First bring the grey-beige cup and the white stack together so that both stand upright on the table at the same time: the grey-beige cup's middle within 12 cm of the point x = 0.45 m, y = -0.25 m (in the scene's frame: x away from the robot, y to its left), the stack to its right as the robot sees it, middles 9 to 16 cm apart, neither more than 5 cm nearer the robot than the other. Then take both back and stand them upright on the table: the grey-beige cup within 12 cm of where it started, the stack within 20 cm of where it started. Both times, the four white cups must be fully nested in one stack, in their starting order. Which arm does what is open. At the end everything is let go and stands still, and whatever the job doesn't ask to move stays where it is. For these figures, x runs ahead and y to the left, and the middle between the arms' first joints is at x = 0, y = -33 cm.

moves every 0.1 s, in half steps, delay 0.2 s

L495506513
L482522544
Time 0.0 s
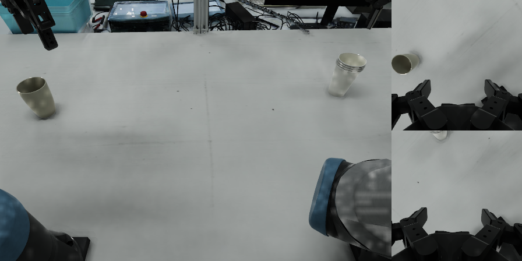C548 R592560363499600501575502434085 L426561363499600500576501434085

L454550589496500498500
L420584625
L381616641494500498500
L346642635495500496500
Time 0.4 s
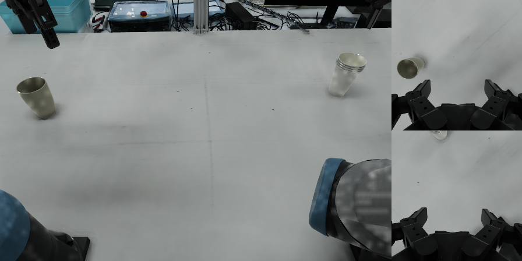C548 R592560363499600501575502434085 L419568377500600499576499434085

L323656612496500494500
L322656579498500495500
L349636545
L398594520497500497500
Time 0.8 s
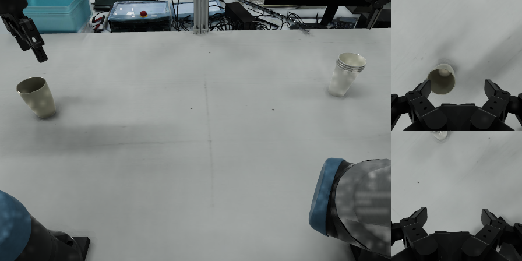C548 R592560363499600501575502434085 L390594398503600498575496434085

L452544506
L487512499
hold
L499504497
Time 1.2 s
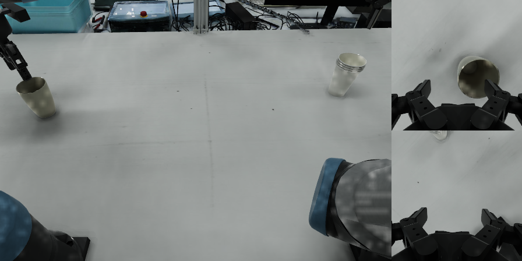C548 R592560363499600501575502434085 L377606401504600497575495434085

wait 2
R507506514
R524522551501500503500
R550548599504500506500
R573578641507500509500
R591608661507500509500
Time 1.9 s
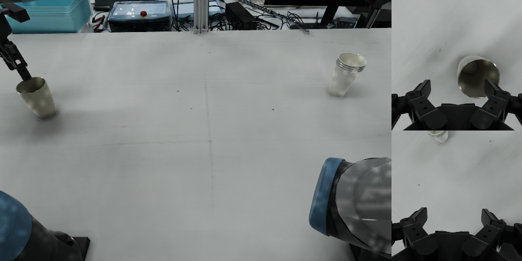C548 R596563371498600502575503434085 L377606401504600497575495434085

R601632663507500509500
R603644649507500509500
R594642624509500510500
R574622592507500509500
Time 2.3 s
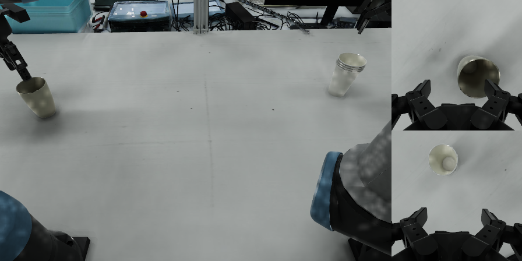C548 R613585399492599507575511435085 L377606401504600497575495434085

R547584554504500506500
R521540522
R507510505
hold
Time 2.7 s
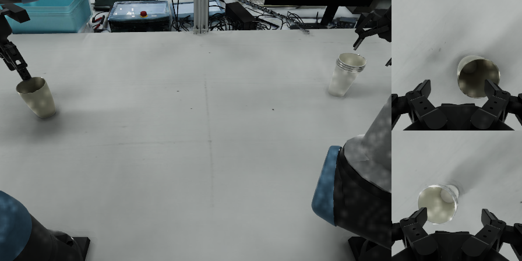C548 R623602412488599510574516435085 L377606401504600496575495434085

hold
hold
R498514499500500500480 L503510499501500503480
R496526498500500500480 L505518498501500503480
R494534500500500500466 L505526498501500503467
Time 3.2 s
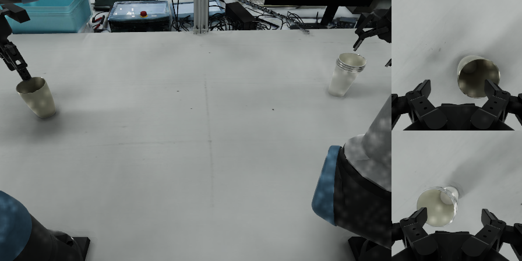C548 R623602412488599511574516435084 L377606401504600497575495435083

R492534499500500500480 L504526500500500500481
R492536499500500500474 L504526500500500500474
R492536499500500500487 L504526500500500500488
R491536501497500501483 L504524500500500500484
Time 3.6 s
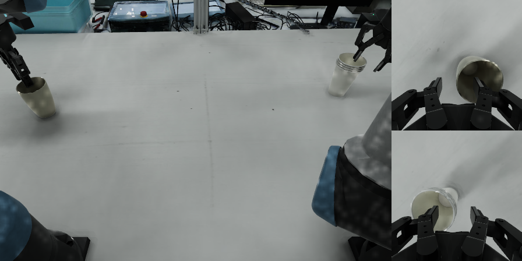C548 R622607412488599511574516435049 L378611400503600497575495435048

R490536502497500501493 L504526502500500500494
R493526501497500501490 L503516503500500500491
R496514500 L501510503
R496506498500500500468 L501502503502500501468
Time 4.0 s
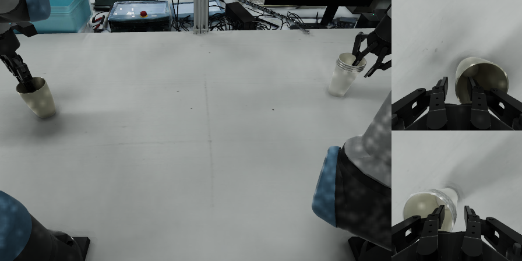C548 R622613412488599510574516435032 L378616400503600496576495435032

R496506498500500500472 L501502503502500501472
R497506497500500500473 L503500503502500501474
R496502498500500500488 L503496503500500500488
R498484499500500500494 L501480503
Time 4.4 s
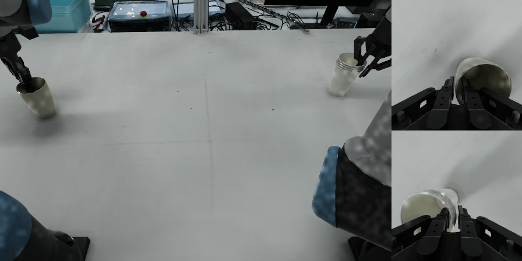C548 R622613412488599511574516435006 L378616400503600497576495435005

R498468499500500500494 L501462503
R481440494500500500494 L520436504
R465424490 L538420503
R469442491 L533440503
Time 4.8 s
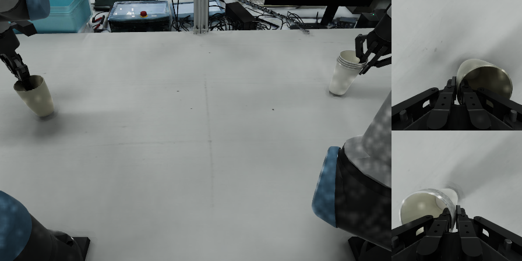C548 R621609412488599510574516435006 L379612400504600496576495435005

R488472497 L516468504
R499496502 L502492505
R500496500 L502492505
L502494505
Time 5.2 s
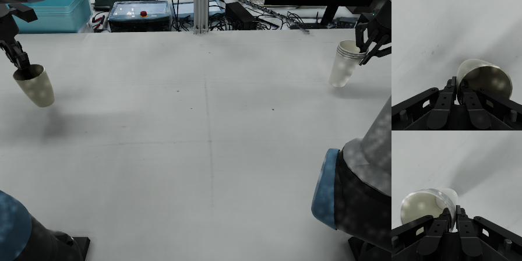C548 R617602411488599510574516435006 L383605399504600496576495435005

L502494505
L500494504
L501496503
hold
hold
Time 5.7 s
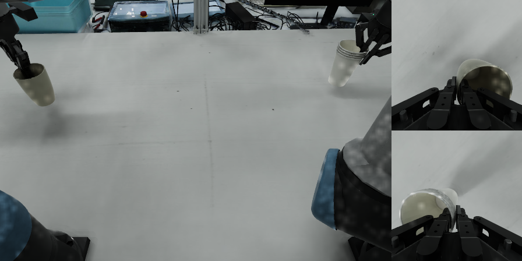C548 R617602411488599511574516435006 L383604400503600497576495435005

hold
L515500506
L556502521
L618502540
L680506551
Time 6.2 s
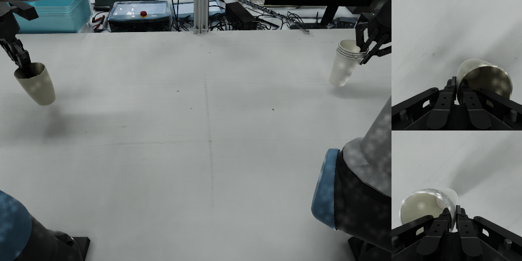C548 R617602411488599511574516435006 L386604401503600497576495435005

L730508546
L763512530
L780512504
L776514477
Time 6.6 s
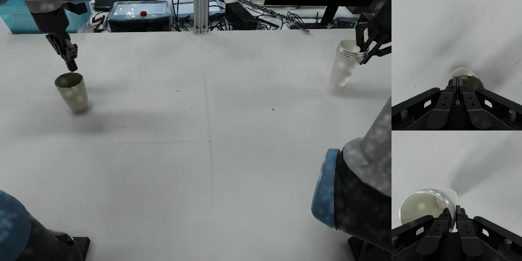C548 R617602411488599511574516435006 L424604410503600497576496435001

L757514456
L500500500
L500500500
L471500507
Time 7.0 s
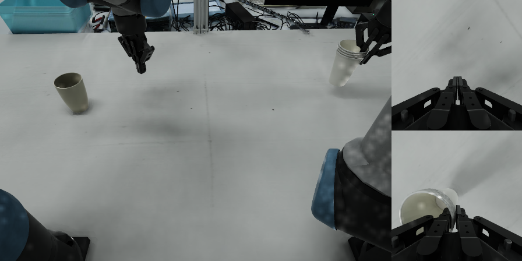C548 R617602411488599511574516435006 L465605406504600497575496434001

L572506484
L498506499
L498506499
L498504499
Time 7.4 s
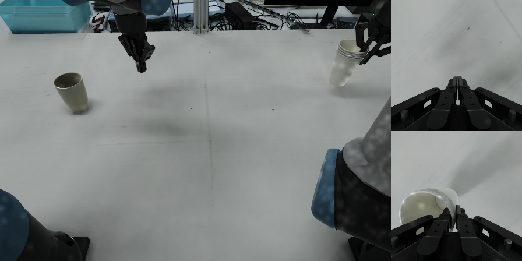C548 R617602411488599511574516435006 L461605407504600497576495435001

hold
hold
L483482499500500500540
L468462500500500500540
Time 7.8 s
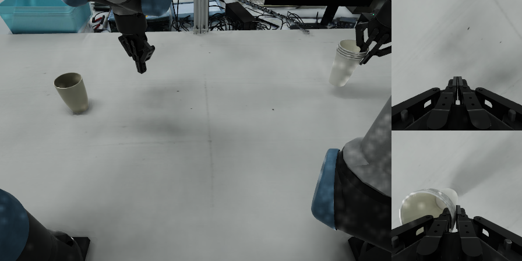C548 R617602411488599511574516435006 L461605407503600497576495435001

L474464500501500498540
L488480502501500498540
L501494503501500498540
L499494502500500500540
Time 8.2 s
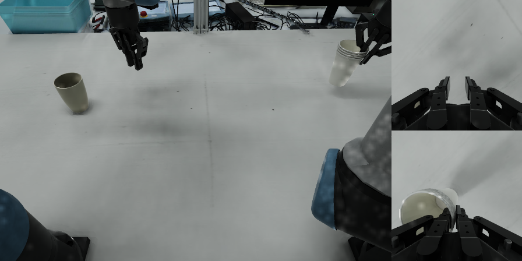C548 R617602411488599511574516435006 L457601406504600497575495435037

L502496501502500501537
L500496500502500501525
L502496501500500500514
hold
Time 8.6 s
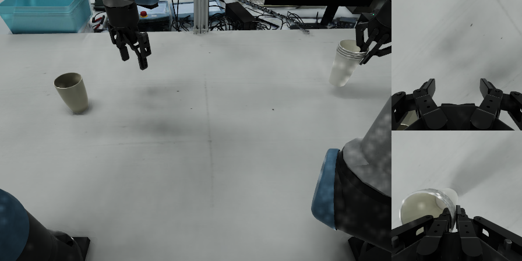C548 R617602411488599511574516435006 L457601406504600497576495435083

hold
hold
L474504504
L410510514
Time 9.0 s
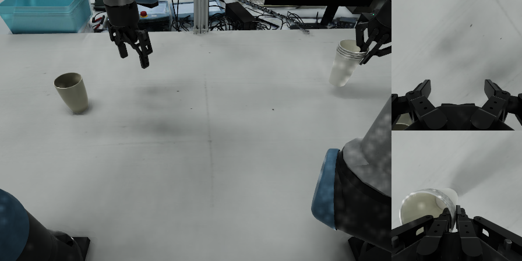C548 R617602411488599511574516435006 L457600407504600497576495435085

L327518521
L262526514
L245528493
L273526477
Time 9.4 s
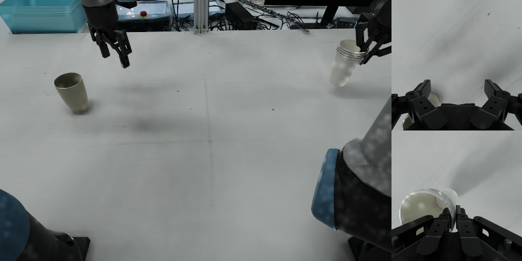C548 R617602411488599511574516435006 L432602409504600497575495435085

L344520474
L426512484
L481506494
L501504498
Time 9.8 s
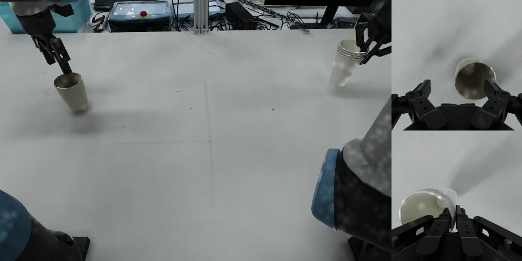C548 R617602411488599511574516435006 L401605406504600497576495435085

L501504498
L501504498
hold
hold
hold
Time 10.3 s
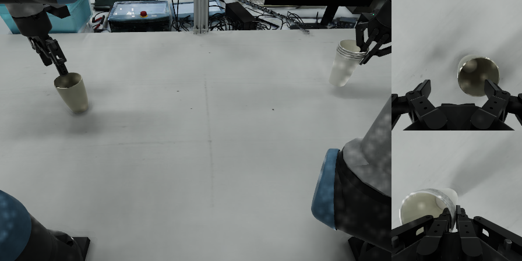C548 R617602411488599511574516435006 L401606406504600497576495435085

L503512499500500500480
L503522497500500500480
L505528498500500500467
L505528498500500500481
L504528500500500500474
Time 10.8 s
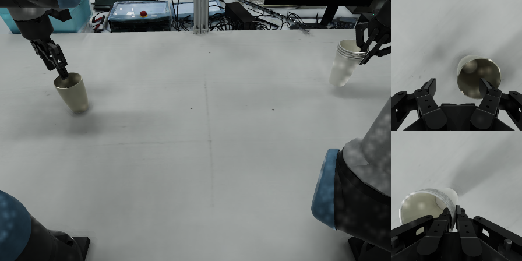C548 R617602411488599511574516435006 L401609405504600497575495435064

L503528499500500500488
L503528499500500500484
L503528499500500500494
L502520501500500500491
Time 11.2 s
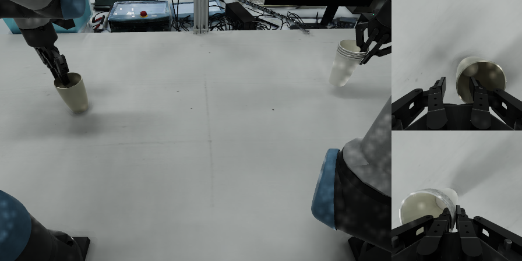C548 R617602411488599511574516435006 L402614405504600497575495435037

L500510500
L500502500500500500468
L500502500500500500472
L499500502500500500474
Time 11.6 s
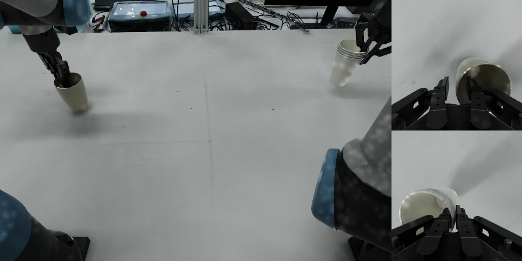C548 R617602411488599511574516435006 L402616405504600496575495435026

L499498502500500500488
L500480500
L500464500
L517438501
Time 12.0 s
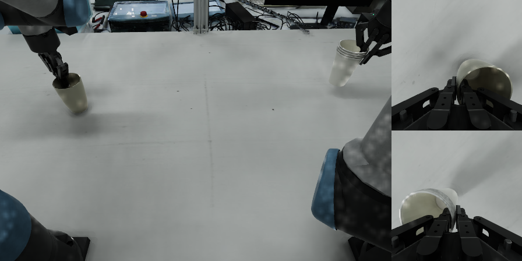C548 R617602411488599511574516435006 L402616405504600496575495435005

L537422500
L532442500
L514470502
L501494503
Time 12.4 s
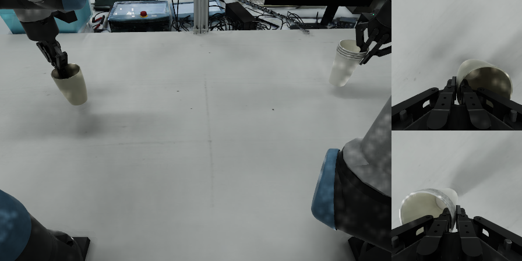C548 R617602411488599511574516435006 L406605405503600496575495435005

L499494502
L499496502
L499496502
L502496501
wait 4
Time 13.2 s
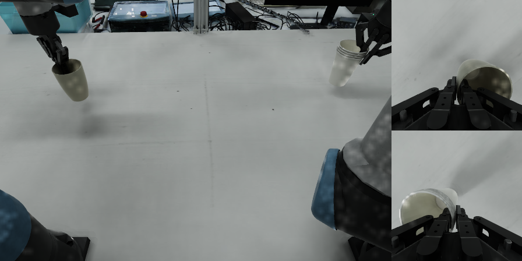C548 R617602411488599511574516435006 L406604405504600496575495435005

L516500504
L564502514
L630504522
L693508520
L733510508
L752510488
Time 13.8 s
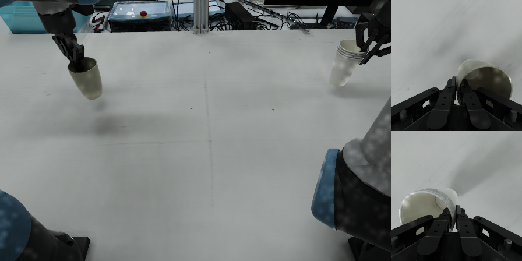C548 R617602411488599511574516435006 L425605408504600497576495435005

L750512468
L724512451
L679510449
L616508462
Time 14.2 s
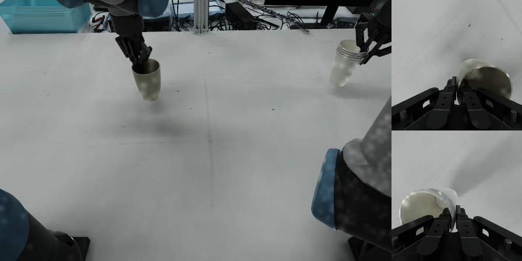C548 R617602411488599511574516435006 L470606403504600497575495435005

L553506481
L513506495
L500504500
L500504500
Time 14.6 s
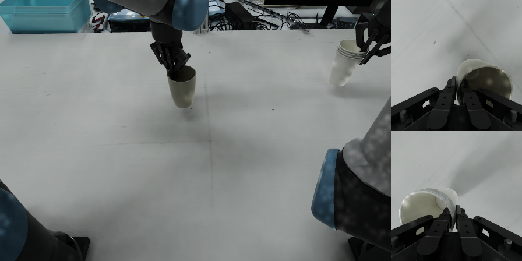C548 R617602411488599511574516435006 L484606399504600497575495435005

L500506500
L500506500
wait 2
R486500503
R443502507
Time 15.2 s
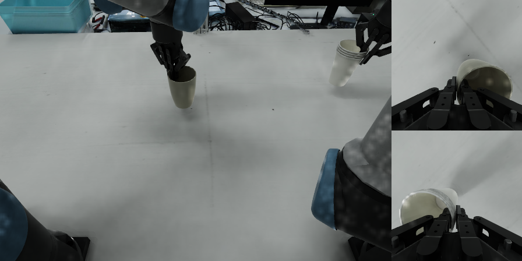C548 R617602411488599511574516435006 L484607399504600496575495435005

R382504507
R322506500498500499494
R281506484
R257508464
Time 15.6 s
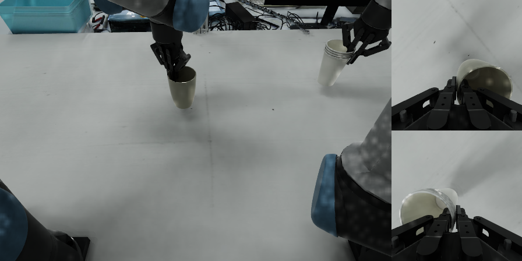C548 R600602412488599510574516435006 L484607399504600496575495435005

R249508441
R260508421
R282506409
R318506407
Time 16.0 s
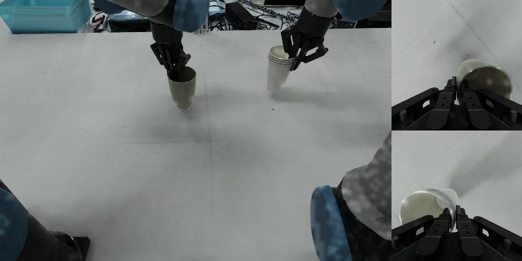C548 R556604403488599510574515435006 L484607399504600496575495435005

R362504416
R415502443
R461502473
R490500494
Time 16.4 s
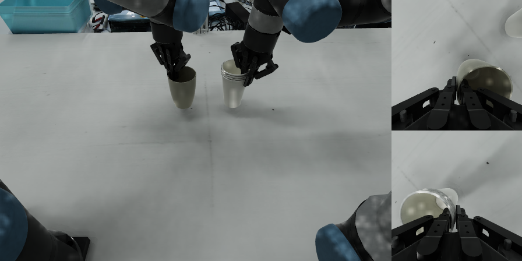C548 R529605388488599510574515435006 L484607399504600496575495435005

hold
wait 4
R499508497502500501494 L500506500
R499514497 L500512500
R499520497 L499516497
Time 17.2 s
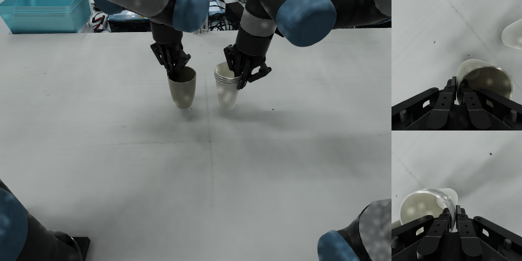C548 R528605387488599510574515435006 L484607399504600496575495435005

R498516499 L499514497
R498516499 L500514500
R498516499 L502512501
R499516497 L500512500
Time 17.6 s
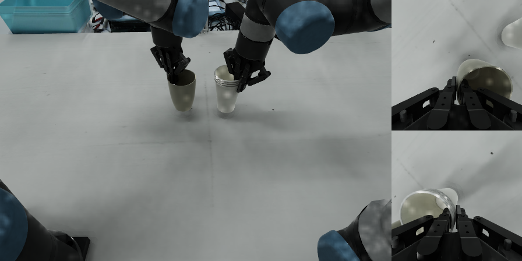C548 R528607387488599511574516435006 L484610398504600496575495435005

R499516497 L500510500
R499514497 L500510500
R498514499 L500508500
R498510499 L500506500
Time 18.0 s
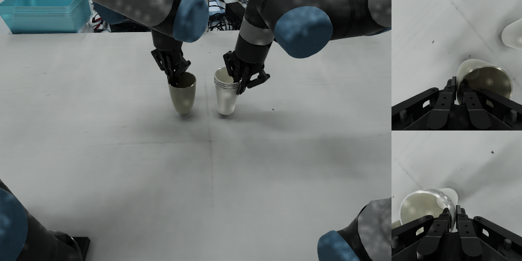C548 R528609387488599511574516435006 L484612399504600496575495435005

R500510500 L500504500
R501510498 L500506500
R501510498 L500506500
R501510498 L500506500
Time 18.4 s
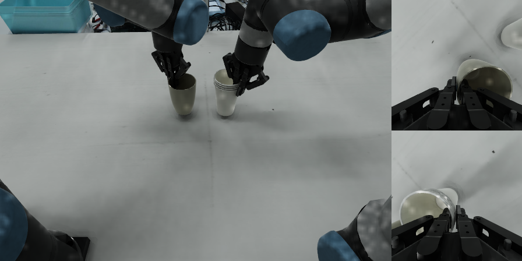C548 R528610387488599511574516435006 L484613398504600496575495435005

R500510500 L500504500
R500510500 L500506500
R500510500 L500506500
R501510498 L500506500
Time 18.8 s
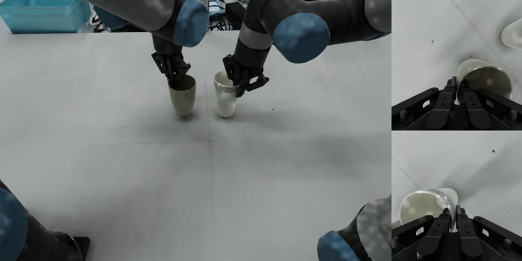C548 R528611387488599511574516435006 L484614398504600496575495435005

R501510498 L500504500
R501510498 L500506500
R500510500 L500506500
R500508500 L500504500
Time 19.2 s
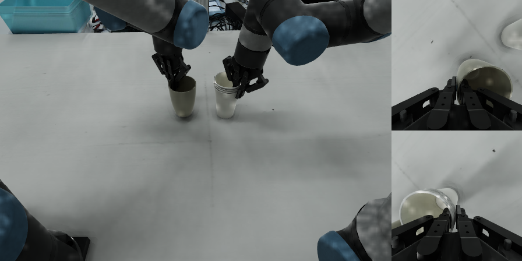C548 R528612387488599511574516435006 L484615398504600496575495435005

R500506500499500502529 L500502500502500501531
R501506498499500502529 L500502500502500501531
R501506498500500500529 L500502500500500500530
R500504500500500500518 L500498500501500498518
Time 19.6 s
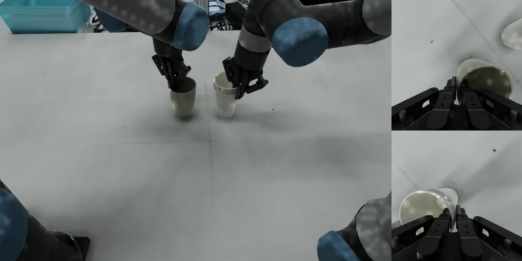C548 R527613387487599511574517435017 L484616398503600497575495435017

R500502500500500500507 L500500500501500498507
hold
hold
hold
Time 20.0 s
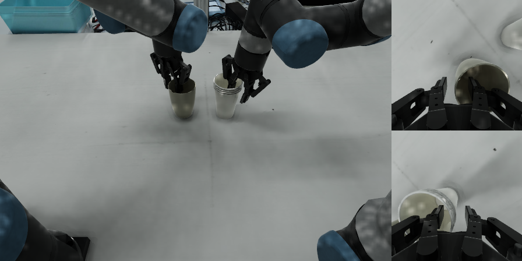C548 R528614387488599511574517435035 L484616398504600497575495435035

hold
R497502501 L498500499
R494502504 L496500498
R495500502498500499465 L496500498499500502465
R497498503500500500465 L496498498499500502465
R499496502500500500466 L497496501500500500467
R499496502501500498481 L500496500500500500482
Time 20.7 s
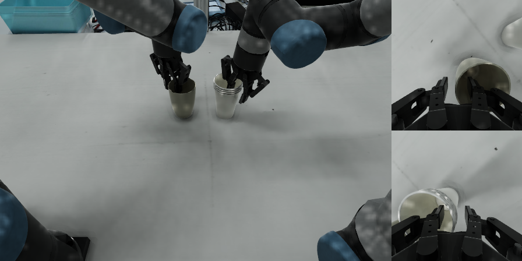C548 R527614387488599510574516435019 L483616398503600497575495435018

R499480502500500500494 L500480500
R499462502500500500494 L500464500
R517436507502500501494 L482438501
R534422512 L464424502
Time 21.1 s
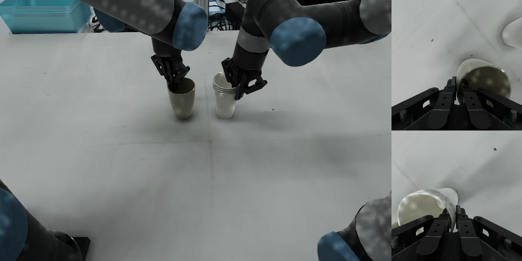C548 R527611387488599510574516435006 L483613398503600496575495435005

R530442510 L469442502
R513472505 L486472503
R499496502
R499496502
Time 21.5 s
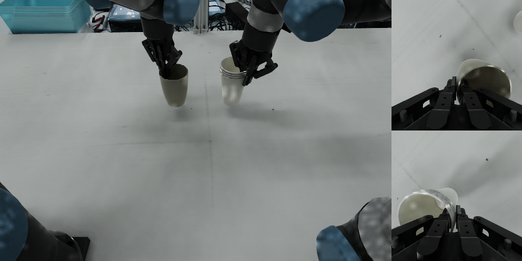C548 R531602388488599511574516435006 L479604398503600496575495435005

R499496502
hold
L489498506
L452500521
L399504540
L343506554
L300510553
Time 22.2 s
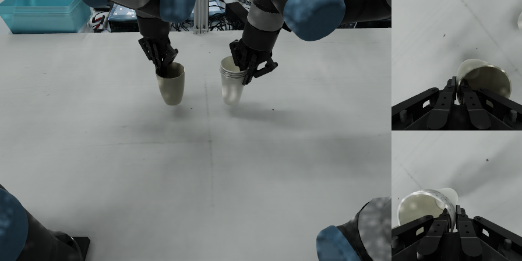C548 R531602389488599511574516435006 L471604401503600497575495435005

L267510544
L247512524
L241512502
L248514480
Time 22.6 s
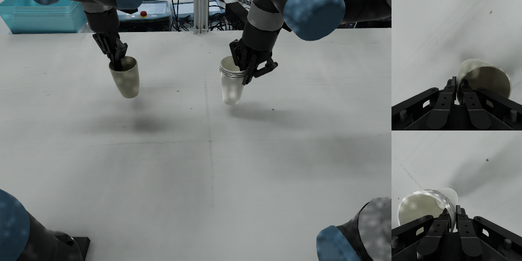C548 R531602389488599511574516435006 L432605410504600497575495435005

L271514463
L305512453
L352510455
L407508468
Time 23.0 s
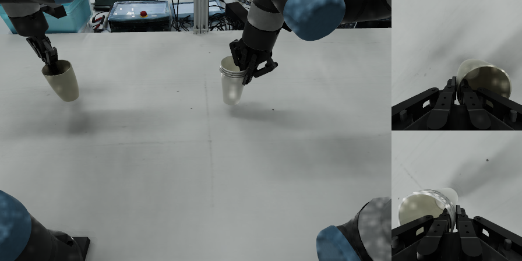C548 R531602389488599511574516435006 L389606405503600497575496435005

L459506485
L491506496
L500504500
L501506498
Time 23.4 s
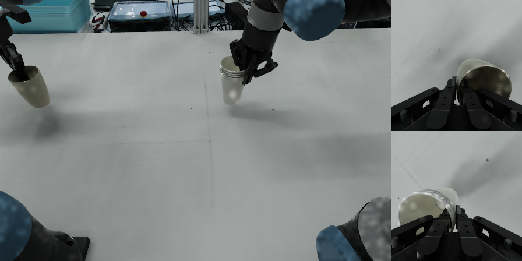C548 R531602389488599511574516435006 L378606401503600497575496435005

L501506498
L501506498
hold
hold
R512500507
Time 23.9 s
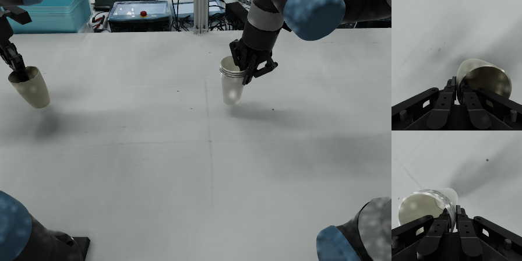C548 R531602389488599511574516435006 L378607401503600497575495435005

R545502532
R596504562498500499494
R648506588
R690508595
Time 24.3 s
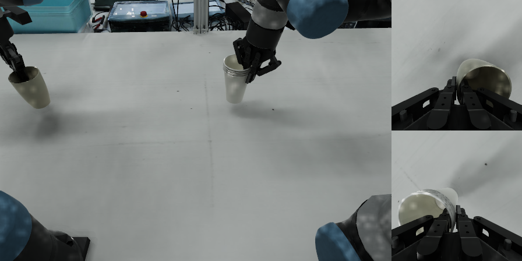C548 R538602393488599511574516435006 L378607401503600497575495435005

R724512591
R745514576
R753514554
R743514530
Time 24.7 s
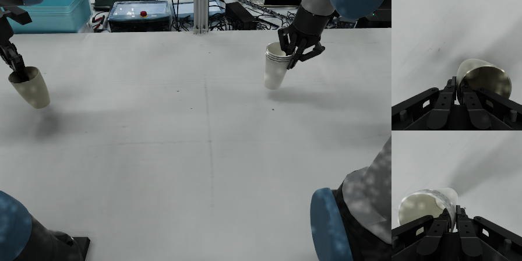C548 R576603410489599511574516435006 L378607401503600497575495435005

R715514510
R670512497
R607510493
R549508497
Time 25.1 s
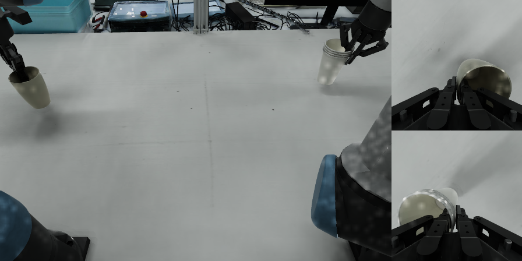C548 R616604414489599511574516435006 L378607401503600497575495435005

R512506498
R501506498
R501506498
R501506498
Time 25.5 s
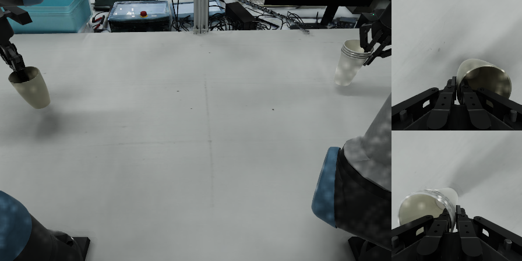C548 R622604413489599511574516435006 L378607401503600497575495435005

R501506498
R501504498
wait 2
R500514500 L500510500
R500526500501500503494 L500522500501500498496
R500534500 L500530500
R501534498 L499532502
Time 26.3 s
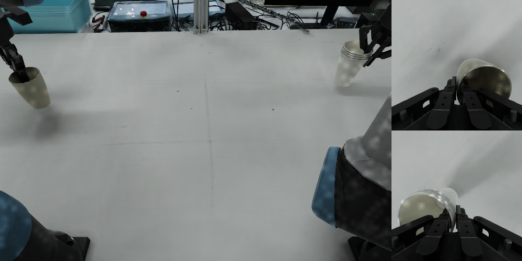C548 R622607413488599510574516435006 L378609401503600497575495435005

R500532500 L497530501
R498534499 L497532501
R498522499 L498520499
R498512499 L498510499
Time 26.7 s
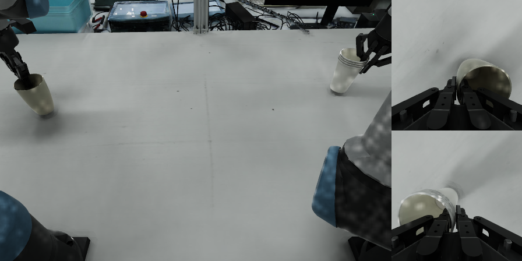C548 R622612413487599511574517435006 L378614401504600497575495435005

R500504500 L498502499
hold
R500502500500500500529 L498500499500500500531
R498498499500500500529 L498500499500500500531
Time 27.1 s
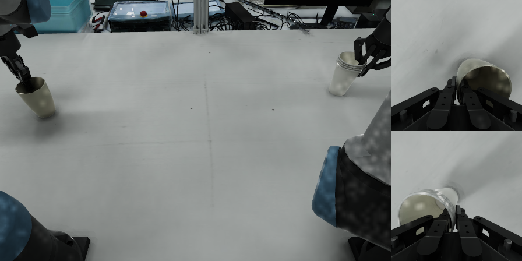C548 R622614413487599511574517435006 L378616401504600497575495435005

R501486498500500500540 L497488501500500500540
R502476496500500500532 L497474501500500500532
R507440494500500500537 L497438503500500500537
R512412492501500498525 L496410505500500500526
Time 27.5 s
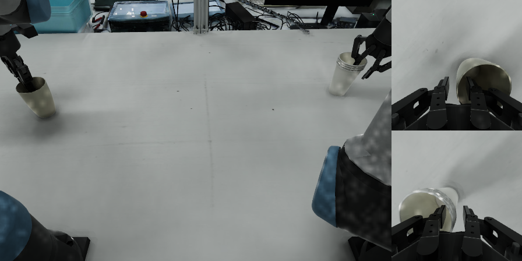C548 R622613412487599510574517435040 L378615400504600496575494435040

R516382492501500498536 L492382508502500501535
R517376490501500498524 L492374508502500501523
R511414494500500500520 L493412506503500499519
R505460498503500499508 L497456503503500499509
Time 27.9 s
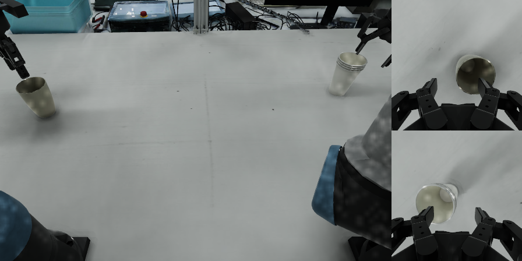C548 R624596411487599510574516435077 L377598401504600496575494435077

R502494501 L497492501
R502494501 L499494502
R502494501 L499494502
R502494501 L499494502
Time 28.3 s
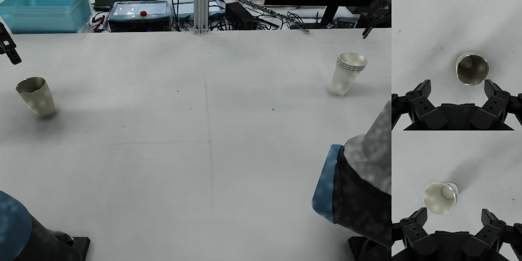C548 R624591410487599511574517435085 L377593401505600496575494434085

R502496501 L499494502
L499496502
hold
hold
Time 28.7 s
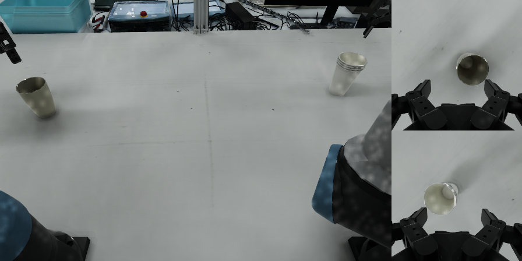C548 R625591410488599511574517435085 L377592401505600497575494434085

hold
hold
hold
hold
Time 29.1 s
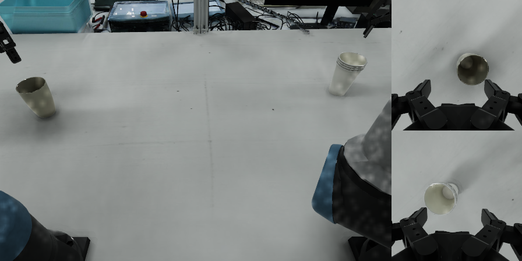C548 R625591410488599511574517435085 L377592401504600497575494434085

hold
hold
hold
hold
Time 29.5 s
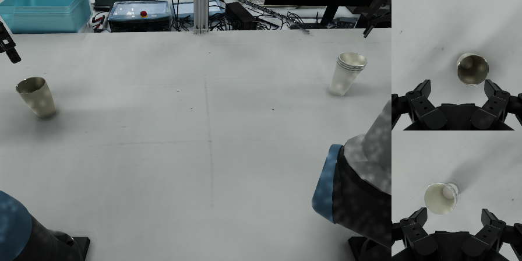C548 R625591410488599511574517435085 L377592401504600497575494434085

hold
hold
hold
hold
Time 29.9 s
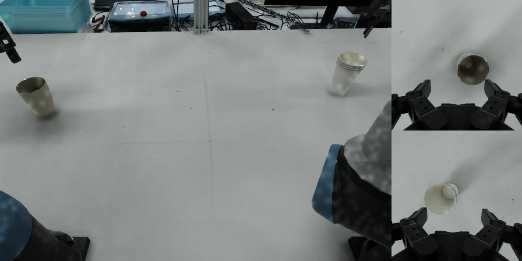C548 R625591410488599511574517435085 L377592402504600497575494434085

done
